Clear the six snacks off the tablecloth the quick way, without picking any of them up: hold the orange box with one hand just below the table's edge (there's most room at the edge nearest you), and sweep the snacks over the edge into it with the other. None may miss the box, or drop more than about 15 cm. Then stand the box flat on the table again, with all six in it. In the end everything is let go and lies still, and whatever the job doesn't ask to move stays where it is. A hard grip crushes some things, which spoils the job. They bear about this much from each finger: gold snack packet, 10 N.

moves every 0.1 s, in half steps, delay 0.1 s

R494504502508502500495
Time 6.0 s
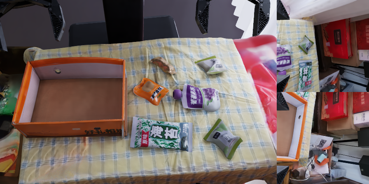C558 R441611341520556419402502478108e413543471 L549615351494558419400499507108e559544481

R488510502516502501495
R472512497530506503484e468534463
R462518498542510504486e469566433
R458510488542506506476
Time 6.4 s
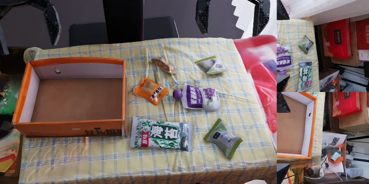C558 R437616344516572432402506483098e412547466 L549615351494558419400499507108e559544481

R455510482544508506482
R455506476544512506476
R479498473526508501483e441548373
R464512491542506506490e410530348
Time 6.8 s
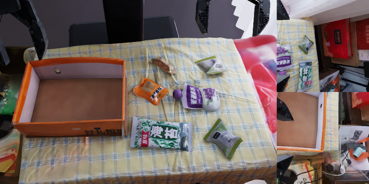C558 R433620344512587453401508490071e412564446 L549615351494558419400499507108e559544481

R457526486546508506494e392510345
R449540480550508506500e382490343
R449542478546508506500e392478359
R455540480538508508500e413472386
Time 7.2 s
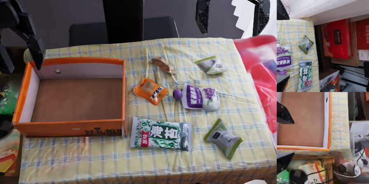C558 R430627342510596475401510496062e399566428 L549615351494558419400499507108e559544481

R471524485518504507500e456482440
R494508496
hold
hold
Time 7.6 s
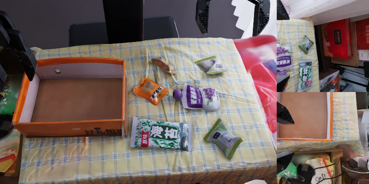C558 R426630341507598483400507498062e391563417 L549615351494558419400499507108e559544481

hold
R504516500500502500490
R506530502500502500490
R512554500502504498475e500500502
R512574498502504500480e496498496
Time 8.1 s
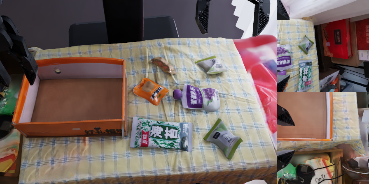C558 R428636340508598482400508501049e393564417 L549615351494558419400499507108e559544481

R504564500502500502478
R506544498500500500487
R504520496500500500466
R506506500500500498471
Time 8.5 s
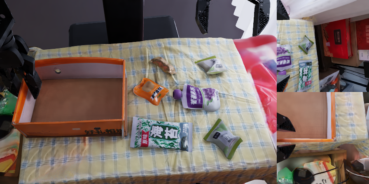C558 R428646339506598483400507501018e393564416 L549615351494558419400499507108e559544481

R502500500500500500482
R500500502500500500495
R500502502500500500495
R500502502500500500495
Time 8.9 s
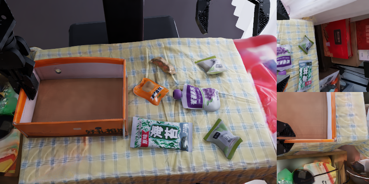C558 R428646339507598482400507501006e393564416 L549615351494558419400499507108e559544481

R500488502
R500476502
R502450498e476484493
R500430496e466478491
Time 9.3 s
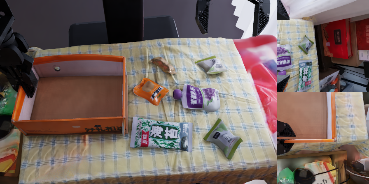C558 R429640340507598483400507501006e391563416 L549615351494558419400499507108e559544481

R496444496
R498462496
R500482498
R500494496e488490496
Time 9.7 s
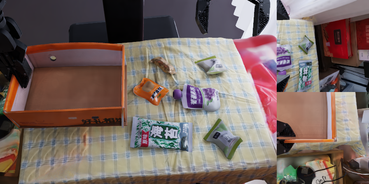C558 R428632339507598483400507501006e388561415 L549615351494558419400499507108e559544481

Re490492496
hold
hold
hold
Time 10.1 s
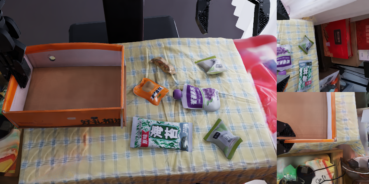C558 R428632339506598483400507501006e387560416 L549615351494558419400499507108e560544481

R507498514
R513498529502498500495
R527500563 Le530496495
R540500590506498500495 Le538494494
R551502618510496498495e493478570
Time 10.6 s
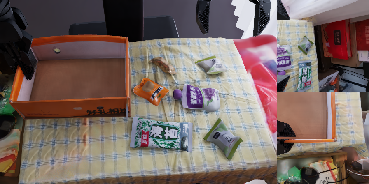C558 R433631350506599484400506500006e387559423 L549614351494558419400499507108e562543481

R555502626508496498495e491470576
R554502636508494500495 L490508498504502500494
R560500639510496498495 L478514493508504498494e531516479
R560500637510496498495 L451520478514508497479e532546453
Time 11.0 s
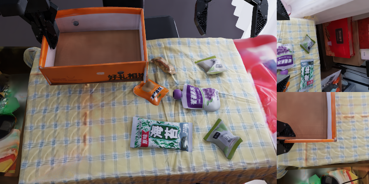C558 R444631375506599489400506497006e388554439 L548617351494561421400499508105e563547477

R558498637510496498495e519466581 L425528469520512495482
R562498637510496498495e521460577 L400534454526516493464
R562500637510496498495 L386542447530520493473
R555528616512498496495 L380538439528522493460
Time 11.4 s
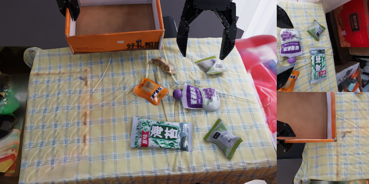C558 R455632400505600493400505494006e393549453 L529627346489578438402501518069e560562459

R546554594510498496495 L386544443530520491472
R528580557508500500495 L404536450528518493467
R520594539508500498495 L426528459524516493478e459530366
R517598515 L439536463518512493487e485514385
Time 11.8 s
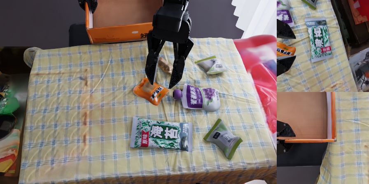C558 R461647414507600499400507494006e399549458 L507636339486590460405499531030e547576431

R521594513504500502495 L447546464514510493495
R556564510e560544490 L463538476510508494500
R582538501 L479526485508506494500
R602518502 L498514492504504494500
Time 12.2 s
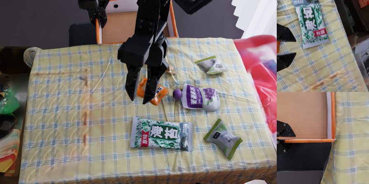C558 R471661416506600501400506494006e409556456 L498644334487594469407499536026e543577416

R600510500 L506504496
R580504499 L512504498
R554502500e519522477 L514504501e530500491
R522502499e497514480 L514504501e530500491
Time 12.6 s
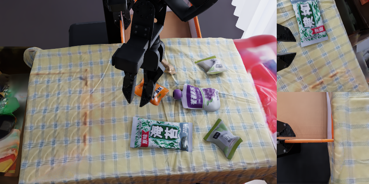C558 R485662416507600501400507495006e419561455 L496644333486594469407498537026e543577414

R506502498 L520506497
L508502498
L502500502
hold
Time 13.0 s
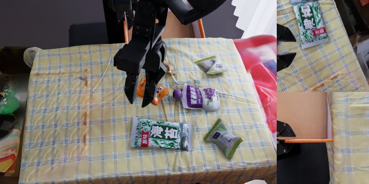C558 R487662416507600501400507494006e419563453 L498644333487594469407500537026e545577413

hold
hold
hold
hold
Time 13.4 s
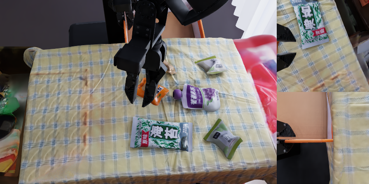C558 R487662416506600501400507494006e419563452 L498644333488594469407500537026e546577413

hold
L500506500
L500512500
L500510500
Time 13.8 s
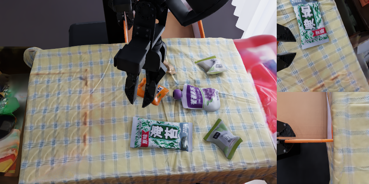C558 R487662416506600501400506494006e419563452 L498645333488594469407500537026e547577412

L502510500e526498489
L502512500e533496485
L508514498
L500510500
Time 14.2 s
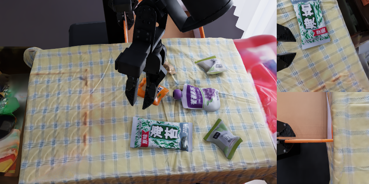C558 R487662416506600501400506494006e419563452 L498647333488594469407500537026e551576411

L498512500
L500510500e527496485
L502510500e533494481
L506514498
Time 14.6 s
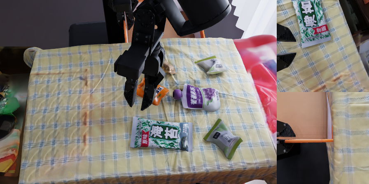C558 R487662416506600501400506494006e419563452 L498650333488594469407500537026e554576409

L500510500
L498506500
L502506498e527492483
L502506500e531492481
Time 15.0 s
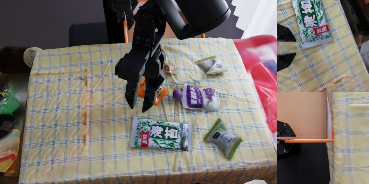C558 R487662416506600501400506494006e419563452 L497651333487594469407499537026e556575407

L506508498
L498504500
L500506500
L500506500e516494489
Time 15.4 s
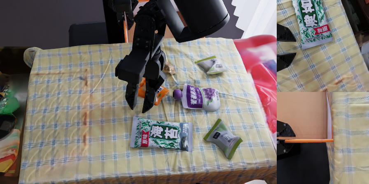C558 R487662416506600501400506494006e419563452 L498653333488594469407500537026e560574405

L500506500e516494489
L504506498
L500504500
L500506500
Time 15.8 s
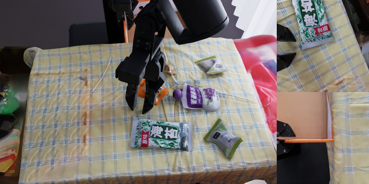C558 R487662416506600501400506494006e419563452 L498653333488594469407500537026e561574403

L500506500
L500500500
L500500500
hold
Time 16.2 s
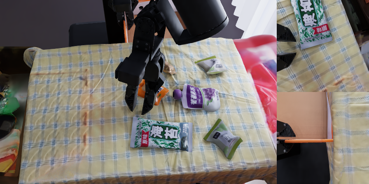C558 R487662416506600501400506494006e419563452 L498653333488594469407500537026e561574403

L500498500
hold
hold
hold
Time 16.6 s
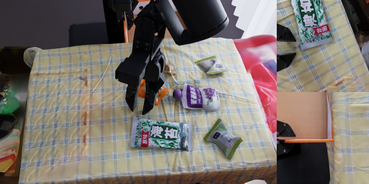C558 R487662416506600501400506494006e419563452 L498653333488594469407500537026e562574404

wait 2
L504498512
L507496522502498502500
L518500545504500500500
L526500557506500498500
L529502573508500496500
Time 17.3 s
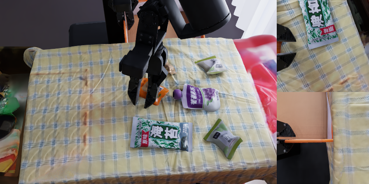C558 R487662416506600501400506494006e419563452 L501653340488595471407499537026e564574409

L531502579510500496500
L531504585510500496500e536492548
L533502583508500496500e538490548
L533502585510502496500
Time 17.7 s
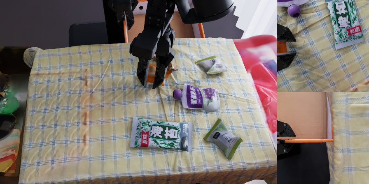C558 R487662416506600501400506494006e419563452 L507653354490597476407500536026e569573417

L533502585510500496500
L535502585510500496500
L532502589510500496500
L540502604512500494500
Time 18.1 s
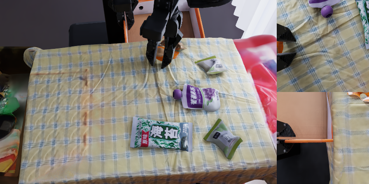C558 R487662416506600501400506494006e419563452 L514653373493598484407500537026e577569430

L545502622516500495500
L541502632516496495500
L530500635516492495500
L520500635518490495500
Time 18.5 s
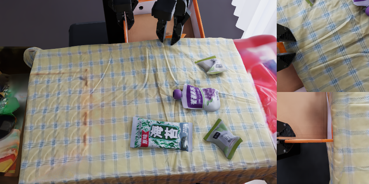C558 R487662416506600501400506494006e419563452 L521653395497600493406500534026e583564441

L517502629518488495500
L512494595514490497500
L509488564510494496500
L507458518
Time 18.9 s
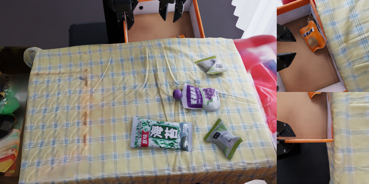C558 R487662416506600501400506494006e419563452 L525652418501600504404500527026e586557452

L508432490e505486516
L515446467496494500500e504488512
L518466461494486500500
L532484443490472498500
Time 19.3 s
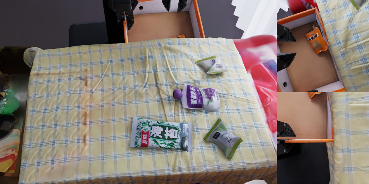C558 R487662416506600501400506494006e419563452 L527642414501600504402500522026e587554455

L545494426486460495500
L558500412486452495504
L560500402484448495500
L564502399484446493505
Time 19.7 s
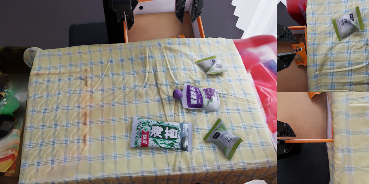C558 R487662416506600501400506494006e419563452 L538641395505600494401504488028e586554456

L562502400484446495500
L564500397484446495505
L562500394484446495500
L552502410484450495500
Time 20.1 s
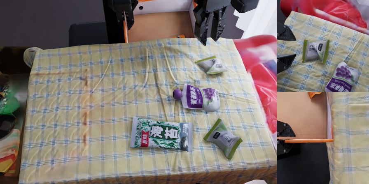C558 R487662416506600501400506494006e419563452 L550641375512598486413503450033e580559455

L543502428486454495500
L541510434490464498500
L541518430490472498500
L534516443492480498500
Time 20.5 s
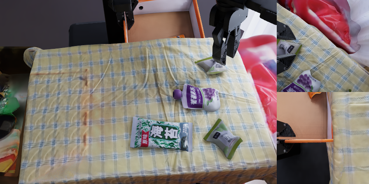C558 R487662416506600501400506494006e419563452 L559643360519597482430500428034e572565451

L520512463496486498500
L511506480498492498500
L502502492
hold
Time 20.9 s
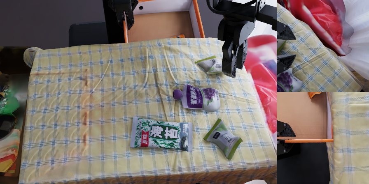C558 R487662416506600501400506494006e419563452 L562645356521596482435500424034e570568447

hold
L502516500
L502530500
L496538504
Re481508481 L492540506
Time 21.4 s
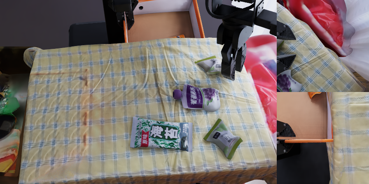C558 R487662416506600501400506494006e419563452 L562650356521596482435500424034e569568448

Re477508477 L467524527502500504500
R496502500 L446508544504500506500
L427502561506500508500
L421500569508500508500
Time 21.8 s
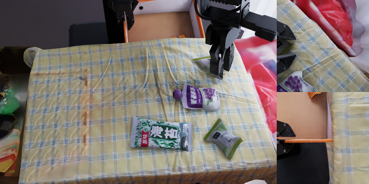C558 R487662416506600500400506494006e417564450 L555653362518597483435499424034e565567451

Re481506479 L417500573508500508500
Re479508477 L415500573508500508500e484482537
R496502498 L415500575508502510500e491482534
L417500573508504508500
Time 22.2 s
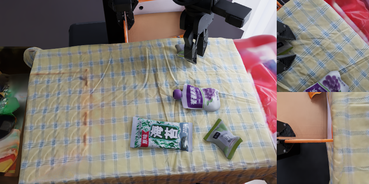C558 R487662416506600500400506494006e415564448 L536653378512599489435499424034e559564460

L417500573508500508500
L415500573508500510500
Re485506481 L429502577508500510500e495478530
Re485506481 L439504580508500508500e507476528
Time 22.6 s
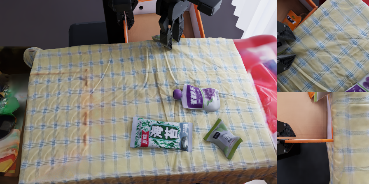C558 R487662416507600501400507495006e414565447 L520653392506600494436499423034e555560466

L462492558506502506500
L478482537504502504500
L498454500
L503430478
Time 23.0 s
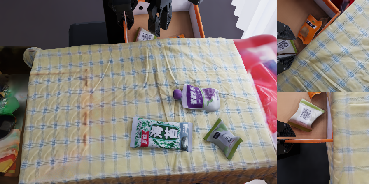C558 R487662416506600500400506494006e413565445 L515650400503600497435500424034e556558469

R488500500 L504446440492500496500
R476500497e471496487 L505470418485500487500e488534461
R452500494e452488488 L503486390483500483500
R434500491 L497494374483500483500
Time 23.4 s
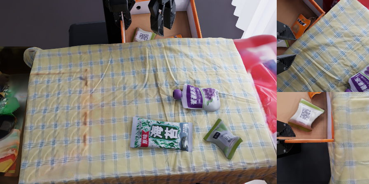C558 R482662415507600501400507494006e408564444 L517641385512599491435500424034e554563462

R422500493 L496496362483518487505
R422500495 L492498366484538491505
R442500496 L498500358484540493507
R462498498 L498500354486538493505
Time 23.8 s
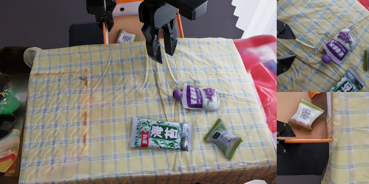C558 R468663414506600500400506494006e398559443 L515641358514596477421497439039e553572442

R486498499 L500498350486536493506
R494500500 L498496348486536493505
L500496350486536491506
L498496352486538493500e527488367
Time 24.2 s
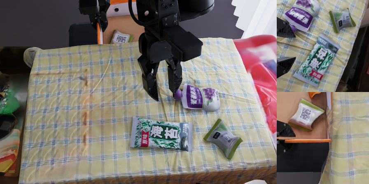C558 R466663414506600500400506494006e395558442 L513641329511593465407497463046e557576418

L499498376488536494505e531480385
L506498396488532492500
L500508410490524494500
L502514410494516496500
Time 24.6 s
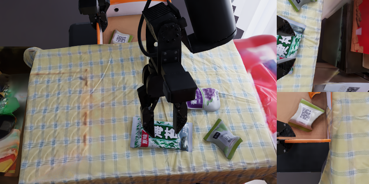C558 R466663414506600501400506494006e395558442 L513642306505590456401498485050e560572398

L499514436496512498500
L502510456496508498500
L501508482e507488476
L500502492e509492484
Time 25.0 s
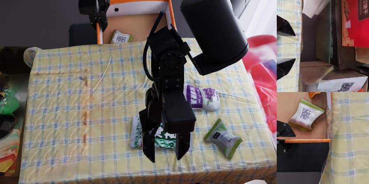C558 R466663414506600501400506494006e395558442 L512645297502589454400498492051e560569389

L504500498
hold
hold
hold
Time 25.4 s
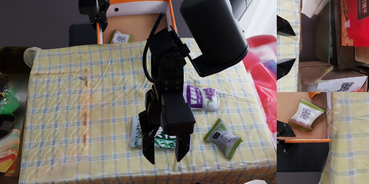C558 R466663414506600501400506494006e395558442 L512645297503589454400499492051e560569388

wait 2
R494500500 L500508498
R486500499 L500516498500496500500
R488500500 L500532498500490498509
R494500498 L496544500500488500509
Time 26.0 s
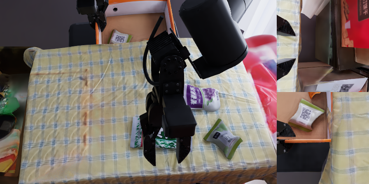C558 R464663414506600501400506494006e394557442 L513647295505588454401499488053e559569388

L496542506502492500508e488500494
L500530506502494500500e496496490
L499512514
L497506530504500500500
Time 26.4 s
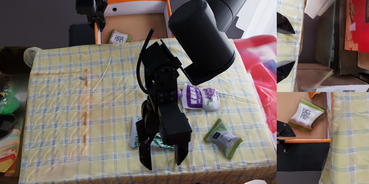C558 R464662414506600501400507494006e394557442 L512653296507589454401499483060e557569388

L487506566508500500500
L484504591510500500500
L480506607510502502500
L481506609510502502500
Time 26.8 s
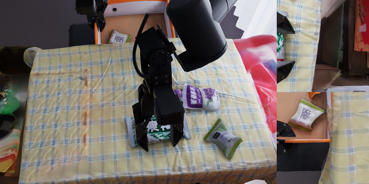C558 R464663414506600501400506494006e394557442 L510653312507591459401500483061e560572397

L479506611512500502500
L477504613512500504500
L479506613512500504500
L481506613512500502500
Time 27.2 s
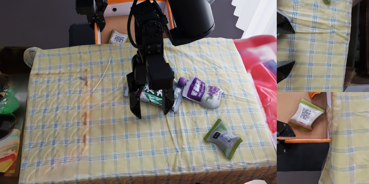C558 R464663414506600501400506494006e394557442 L506654334505594466401499483061e563574410

L479506613514502503500
L479504615516502503500
L481504611516500503500
L479504611514500503500
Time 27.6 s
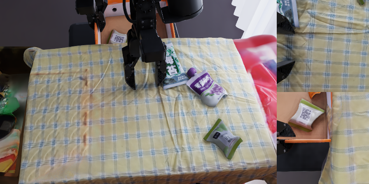C558 R464663414506600501400506494006e394557442 L502654356504597476401499483061e565574422

L481502615514500503500
L481502617516500503500
L479502621516500503500
L477502627518500503500e489486580
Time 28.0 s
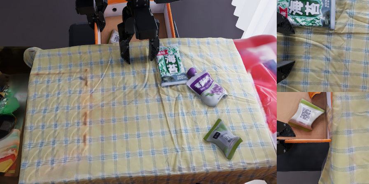C558 R464663414506600501400506494006e394557442 L498654379502599486401499483061e566573433

L481502621518510503500e491484570
L483502611516518503500
L489502610514522501500
L487502620516526501500
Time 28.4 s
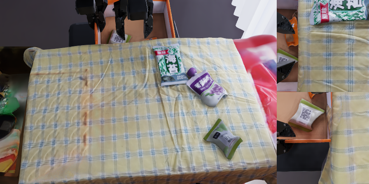C558 R464663414506600501400506494006e394557442 L495655403500600497400500494061e565570444

L490498594514522501500
L493492564510516500500e493492528
L499464520504508500500e491492528
L502436494
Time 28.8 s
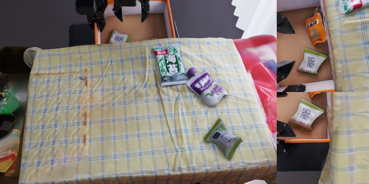C558 R464663414506600501400506494006e394557442 L494652417501600505400500507061e566568448

L512442462496496502500
L522458447494494502500
L545478418490490498500
L556492398488484498500e469502515
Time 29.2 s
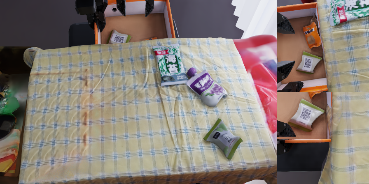C558 R464663414506600501400506494006e394557442 L499642406499600500400499503061e566568450

L569500383484482495500e495510484
L571498377482484497500
R518500503 L571498371482484497496
R534500503 L573498369482484497500
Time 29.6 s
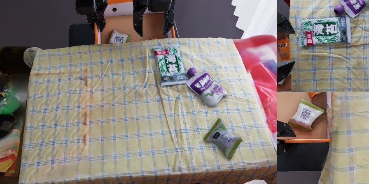C558 R464663414506600501400506494006e394557442 L511642385502600490400501493060e565569447

R548500504 L573500371482484497495
R546500504 L575500371482484495500
R528500503 L575498371482484495500
R510500502 L575498371482484497500
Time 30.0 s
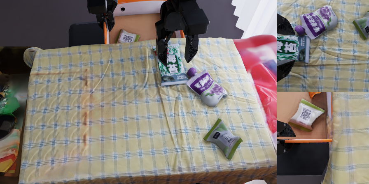C558 R472662414506600501400506494006e400560443 L525642359505597478402501482056e569571436

L571498381482482495500
L567500391482482495500e496508458
L552508404486488499500
L549516416492492500500
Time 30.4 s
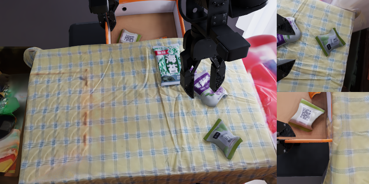C558 R473662414507600501400507494006e400561443 L539642333510594466405499470055e570573425

L537518439494494498500
L526514459496494498500
L509510482
L502504494
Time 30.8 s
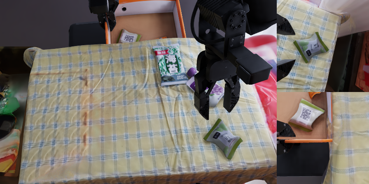C558 R472662415506600501400506494006e400561443 L545645324512593464406499467055e571573420

hold
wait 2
R510500500 L492500508500502500493
R518500501 L483496515502504500493
R516500499 L461490534504512500483
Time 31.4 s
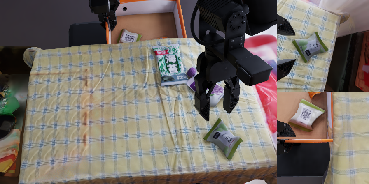C558 R474662415506600501400506495006e401561443 L544645325512593464405500468050e570573420

R506500496 L444484548504516502486
L427492563506520502484
L421500573508524502490
L423510569508522502494
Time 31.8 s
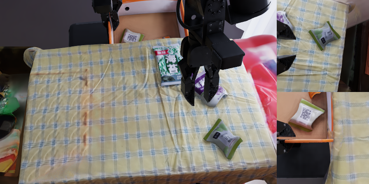C558 R475663415506600501400506495006e402562443 L530643336506594467402500481032e569573424

L436518557506518502500
L458532538504512502500
L477544521502506502500
L494542510
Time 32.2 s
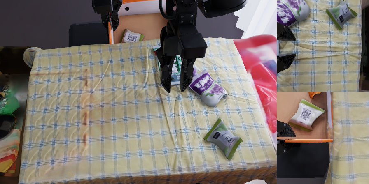C558 R475663415506600501400506494006e402562443 L521649344502595468401499490030e567574427

L498534508
L499518518504500498500
L497506530
L491500564508500502500
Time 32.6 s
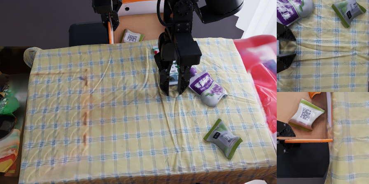C558 R475663415506600501400506494006e402562443 L520653347502595470400499490030e567573429

L492500592514500503500
L492502606516500501500
L490502608514500501500
L489502616516500503500
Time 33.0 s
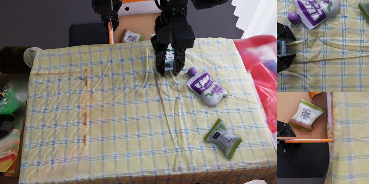C558 R475663415506600501400506494006e402562443 L519653366502598479401500490030e568571439

L489502624518502503500
L489500624518500501500
L487500624518500501500e491468572
L487500628522500503500e487470568
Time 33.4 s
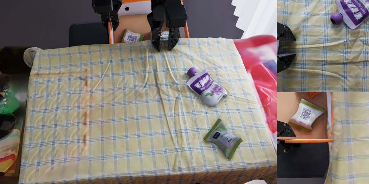C558 R475663415506600501400506494006e402562443 L517653391501600491400500490030e569566452

L487500630528500505500
L491498616528500503500
L494500600524500501500
L497488564514500501500
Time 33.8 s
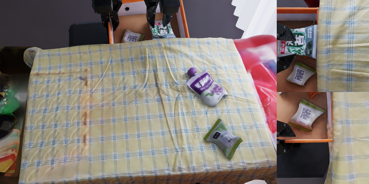C558 R475663415506600501400506494006e402562443 L514653412498600508401499490030e568561461

L501472534508500500500e487486525
L506448496e487492515
L509430472
L524452441492492498500
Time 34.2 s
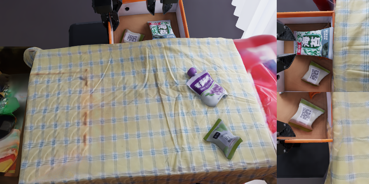C558 R475663415506600501400506494006e402562443 L515645417499599514400500490030e566559464

L533480423486486497500
L548492398482482493500
L557498378480480493500
L561500368478478493506
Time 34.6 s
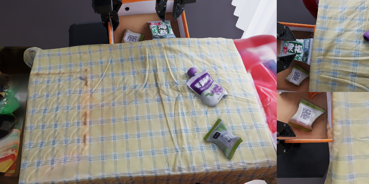C558 R475663415506600501400506494006e402562443 L524641397501600503402501478030e567562459

L563500368478478491506
L564500366478478491506e512526442
L564500366478478493500e514524441
L567498369478478491500
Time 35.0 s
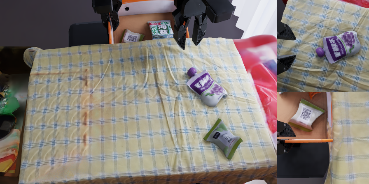C558 R475663415506600501400506494006e402562443 L536641370507599488407502463036e568567449

L565498369478478491500
L553500386478478493505
L546500406480480493505
L539508420488486496500
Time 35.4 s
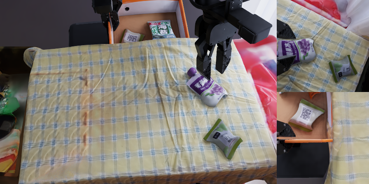C558 R475663415506600501400506494006e402562443 L548641347515596475414500449040e568571438

L539516420492490496500
L531516437492492496500
L518512461494494498500
L505508484e508500488
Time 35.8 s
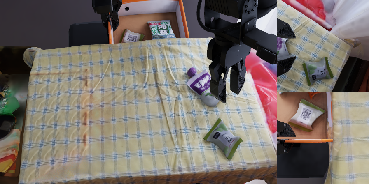C558 R475663415506600501400506494006e402562443 L554644336519594471417500444041e567573431

L502502494e510498494
hold
hold
hold
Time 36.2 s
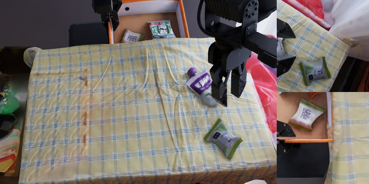C558 R475663415506600501400506494006e403562443 L554645334520594471418500443041e568573430

R510500500 L500514496500502500496
R520500503 L500528494500506500500
R542500506 L500536498500508500491
R556500504 L500540500500508500493
R550500504 L483526529502504500495
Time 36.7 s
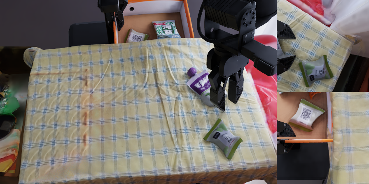C558 R483662415506600501400506495006e407564444 L554652333517594469415499448034e569573430

R532500503 L470508555506500502500
R512502502 L451502580508500504500
R506500502 L440504594510500506500
L436506603514502509500
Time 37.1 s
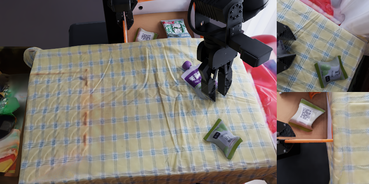C558 R487662416507600501400507495006e412565444 L548652344516595472415499447032e567572436

L438506602514502509500
L440504600512502506500
L438502600512500506500
Re492502490 L438502600512500506500
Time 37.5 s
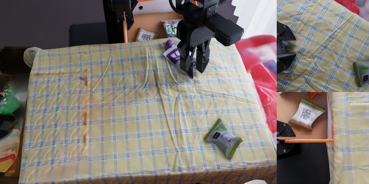C558 R487662416507600501400507494006e412565444 L534652365511597481415499447032e564569449

Re490502490 L438502602514500509500e494476552
L436502607514500509500e494472552
L433502611514502509500
L444500604516508509500
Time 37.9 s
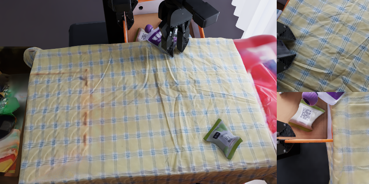C558 R487662416506600500400507494006e411566443 L522653386506599490415500447032e562564459

L458500586514512509500
L472500593518524507500
L471500613524534509500
L478500603522530509500
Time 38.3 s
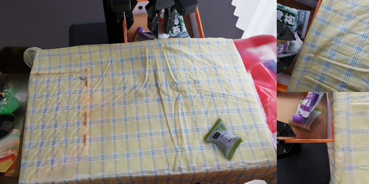C558 R487662416506600501400506494006e411566443 L514653406499600503407500462032e564560464

L482500585518526507500
L490486552512516504500
L497472524508508502500
L504448490
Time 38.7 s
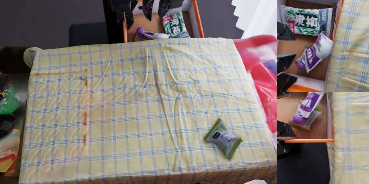C558 R487662416506600501400506494006e411566442 L512650418496599513403500474032e567558465

L509430468e494498504
Re492502492 L516452441492500500500e494508492
Re492502490 L521478425486500499500
L536492395482500495500
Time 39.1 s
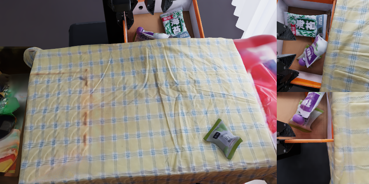C558 R487662416507600500400507494006e411566442 L515641409496599510403499475032e567560462

L541496374480500495500
L548500360480500493500
L550500360480502493500
L548500358478502495500
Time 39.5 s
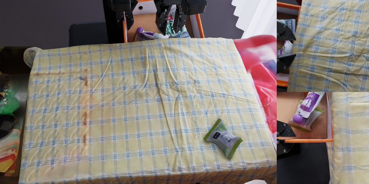C558 R487662416506600501400506494006e410566441 L523641382500600496403499476032e569567449

L548498358478500495500
L548498360480500493500
L546498360480500493500e526510411
L548498358478500495500e526504413
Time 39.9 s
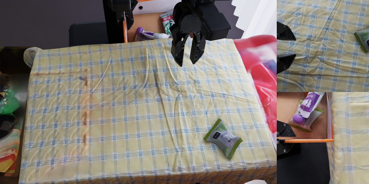C558 R487662416506600501400506494006e410566441 L532641354503598482403499476032e572571433

L550496360478502493500
L548496362480502493500
L546496362480500495500
L546496366480500495500
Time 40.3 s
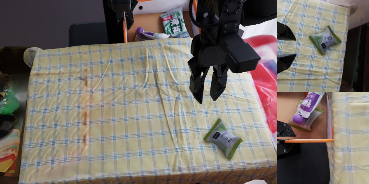C558 R487662416506600501400506494006e410566441 L541641326506594468403498477032e575571416

L545496368478502493500
L541504384482500493500
L534514401488500496500
L521516433492500498500
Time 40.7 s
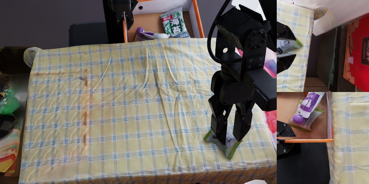C558 R487662416506600501400506494006e410566441 L549643302509589456402499478032e576569403

L514512457
L503508480
L500500492
hold
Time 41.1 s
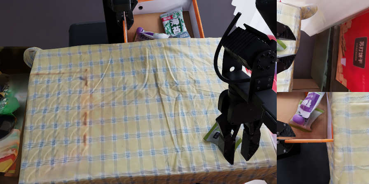C558 R487662416506600501400506494006e410566441 L551644297510589455402499478032e575568398

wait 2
L498516500498502500500
L496532500498504500500
L496542510502506500500
L495544514502506500500
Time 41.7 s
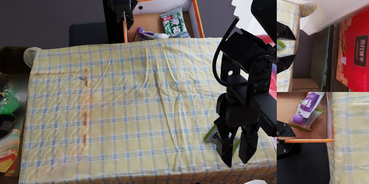C558 R487662416506600501400506494006e410566441 L550649297508588454402499481032e575568399

L492524542504502500500
L489510576508500500500
L484504599510500502500
L481504609512500502500
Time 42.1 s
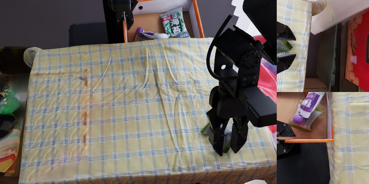C558 R487662416506600501400506494006e410566441 L548652309507590457402499481032e576569406

L479504613512502502500
L479504611512502502500
L481504613512500500500e497502582
L481502613512500502500e495500584
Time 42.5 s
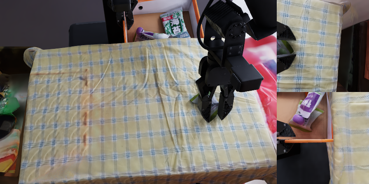C558 R487662416506600501400506494006e410566441 L545652328506593464402500482032e579569419

L477502613512500504500
L481502613514500503500
L481502613514500503500
L479502613514500503500
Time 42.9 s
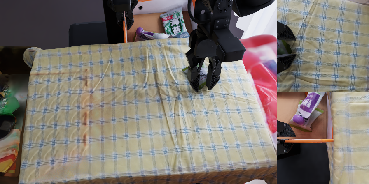C558 R487662416506600501400506494006e410566441 L540653353504596473402499482032e579567436

L479502615516500503500
L479502613516500503500
L481500619516500503500
L477500631518500503500
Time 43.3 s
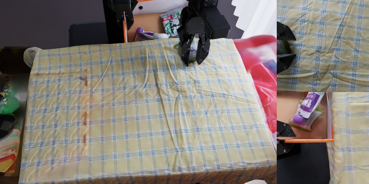C558 R487662416506600501400506494006e410566441 L536653373503598482402499481032e579563447

L478502639518500503500e495460574
L478502641520502505500e495456572
L480502639520500505500
L485502633518500503500
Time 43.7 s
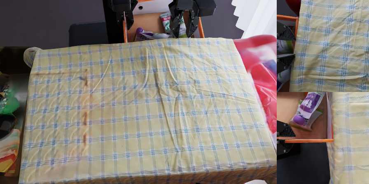C558 R487662416506600501400506494006e410566441 L531653403500600496402499481032e579555461

L488496606516500503500
L489492576512500502500
L499462528
L504436498
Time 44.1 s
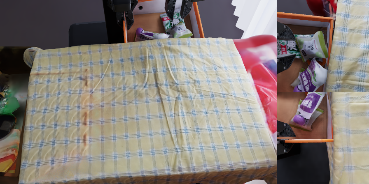C558 R487662416506600501400506494006e410566441 L530650419499600505402499481032e581548468

L509440466494500500505
L512456456490500498505
L521474433478500495506
L524486409466500495500
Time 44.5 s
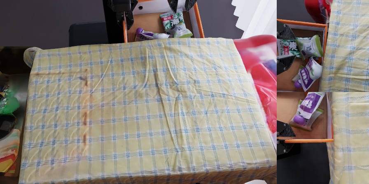C558 R487662416506600501400506494006e410566441 L532641409500600496402499481037e583546468

L533488385456498490506e498498504
L535488371452498490505e492506502
L534488365450498492507
L538490361450496490505
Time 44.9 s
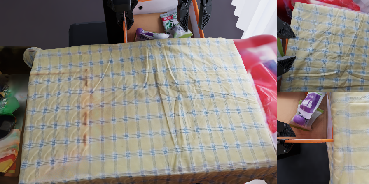C558 R487662416506600501400506494006e410566441 L540639382507592461402499480043e582547467

L531492385458498490505
L526494401464498493500
L517498433476498495500
L510500458486498497500
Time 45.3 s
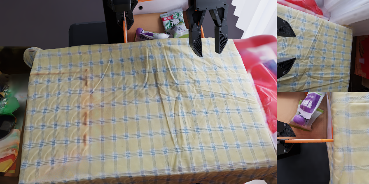C558 R487662416506600501400506494006e410566441 L546637361513578439402500479048e581551465

L503500480494500500500
L502500494
hold
hold
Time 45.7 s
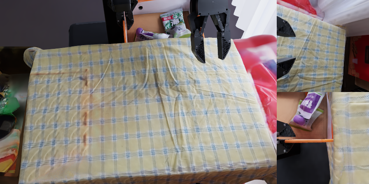C558 R487662416506600501400506494006e409566441 L546637359513576437402499478048e580552464

R488490500
R476478499
R450454500
R430434503
R418426501
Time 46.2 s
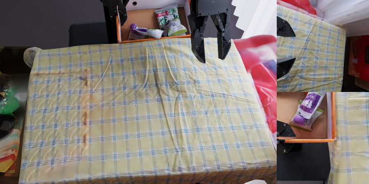C558 R477654415506600500400506495006e400561442 L546637359513576437402499478048e581552463

R418424503
R424430491e428438505
R431438479e436442499
R454462440494500500495
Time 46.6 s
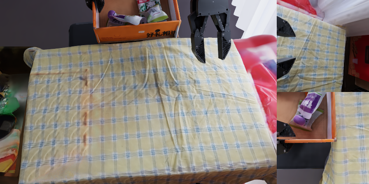C558 R462640413507600501400507495006e386552441 L546637359513576437402499478048e581552463

R476486405488500500495
R489498377486500499495
R491500368486500499495
R494502362486500499495
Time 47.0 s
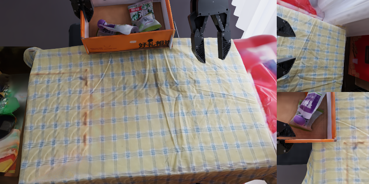C558 R459638396507600496400507494006e383552434 L546637359513576437402499478048e581552463

R496502364486500499495
R498500366486502499495e522536443
R497500368486502499495e524532441
R498514396490500500495
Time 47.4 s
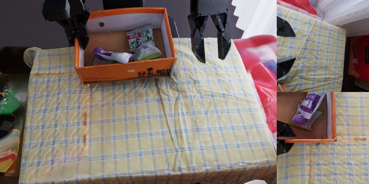C558 R458639371508599488400507493006e386559422 L546637359513576437402499478048e581552463

R499528422492500500495
R502532460
R503530482
R502516496
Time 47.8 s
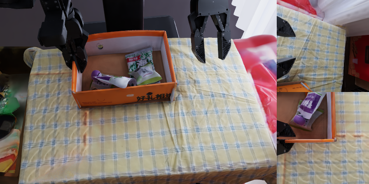C558 R458645358508598483400506493006e390562415 L546637359513576437402499479048e581552463

R502504498
hold
hold
R500502500500500500523
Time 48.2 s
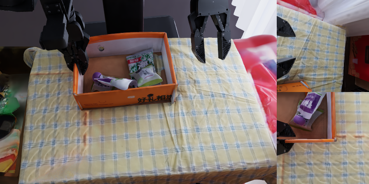C558 R458645357508598483400507493006e390563415 L546637359513576437402499479048e581552463

R500502500500500500523
R498502500500500500518
R498502500500500500507
R498488502500500500505
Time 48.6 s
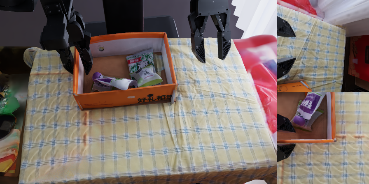C558 R458646357508598483401507493027e390562415 L546637359513576437402499479048e581552463

R496474504
R494446510500500500505
R489426514
R481432515494500500507
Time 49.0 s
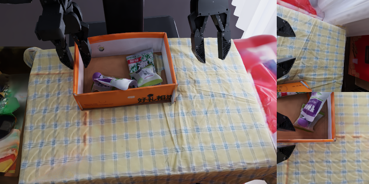C558 R457636359508598484401507493032e386559417 L546637359513576437402499479048e581552463

R471446515486500499506
R453460526478500499513
R441466534474500499510
R450478538484498499510
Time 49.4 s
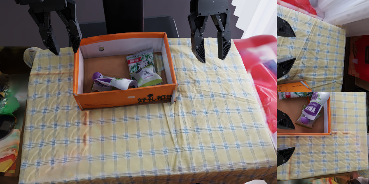C558 R449626361509594467401507492044e377549424 L546637359513576437402499479048e581552463

R469488531492498500506
R483494515
R496500512
hold
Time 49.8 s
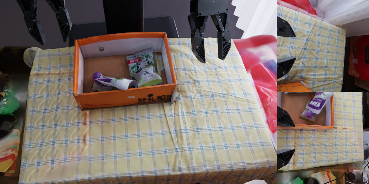C558 R445624365510593463401507491049e371539430 L546637359513576437402499479048e581552463

hold
hold
hold
hold
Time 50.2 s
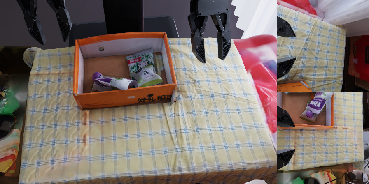C558 R445624365510593464401507491049e371539430 L546637359513576437402499479048e581552463

hold
hold
hold
hold
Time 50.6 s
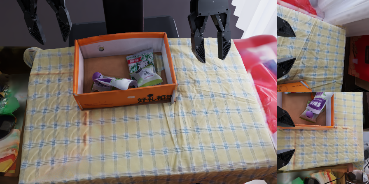C558 R445624365510593463401507491049e371539430 L546637359513576437402499479048e581552463

hold
hold
hold
hold
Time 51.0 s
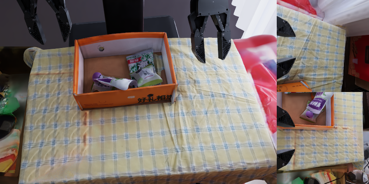C558 R445624365510593463401507491049e371539430 L546637359513576437402499479048e581552463

done
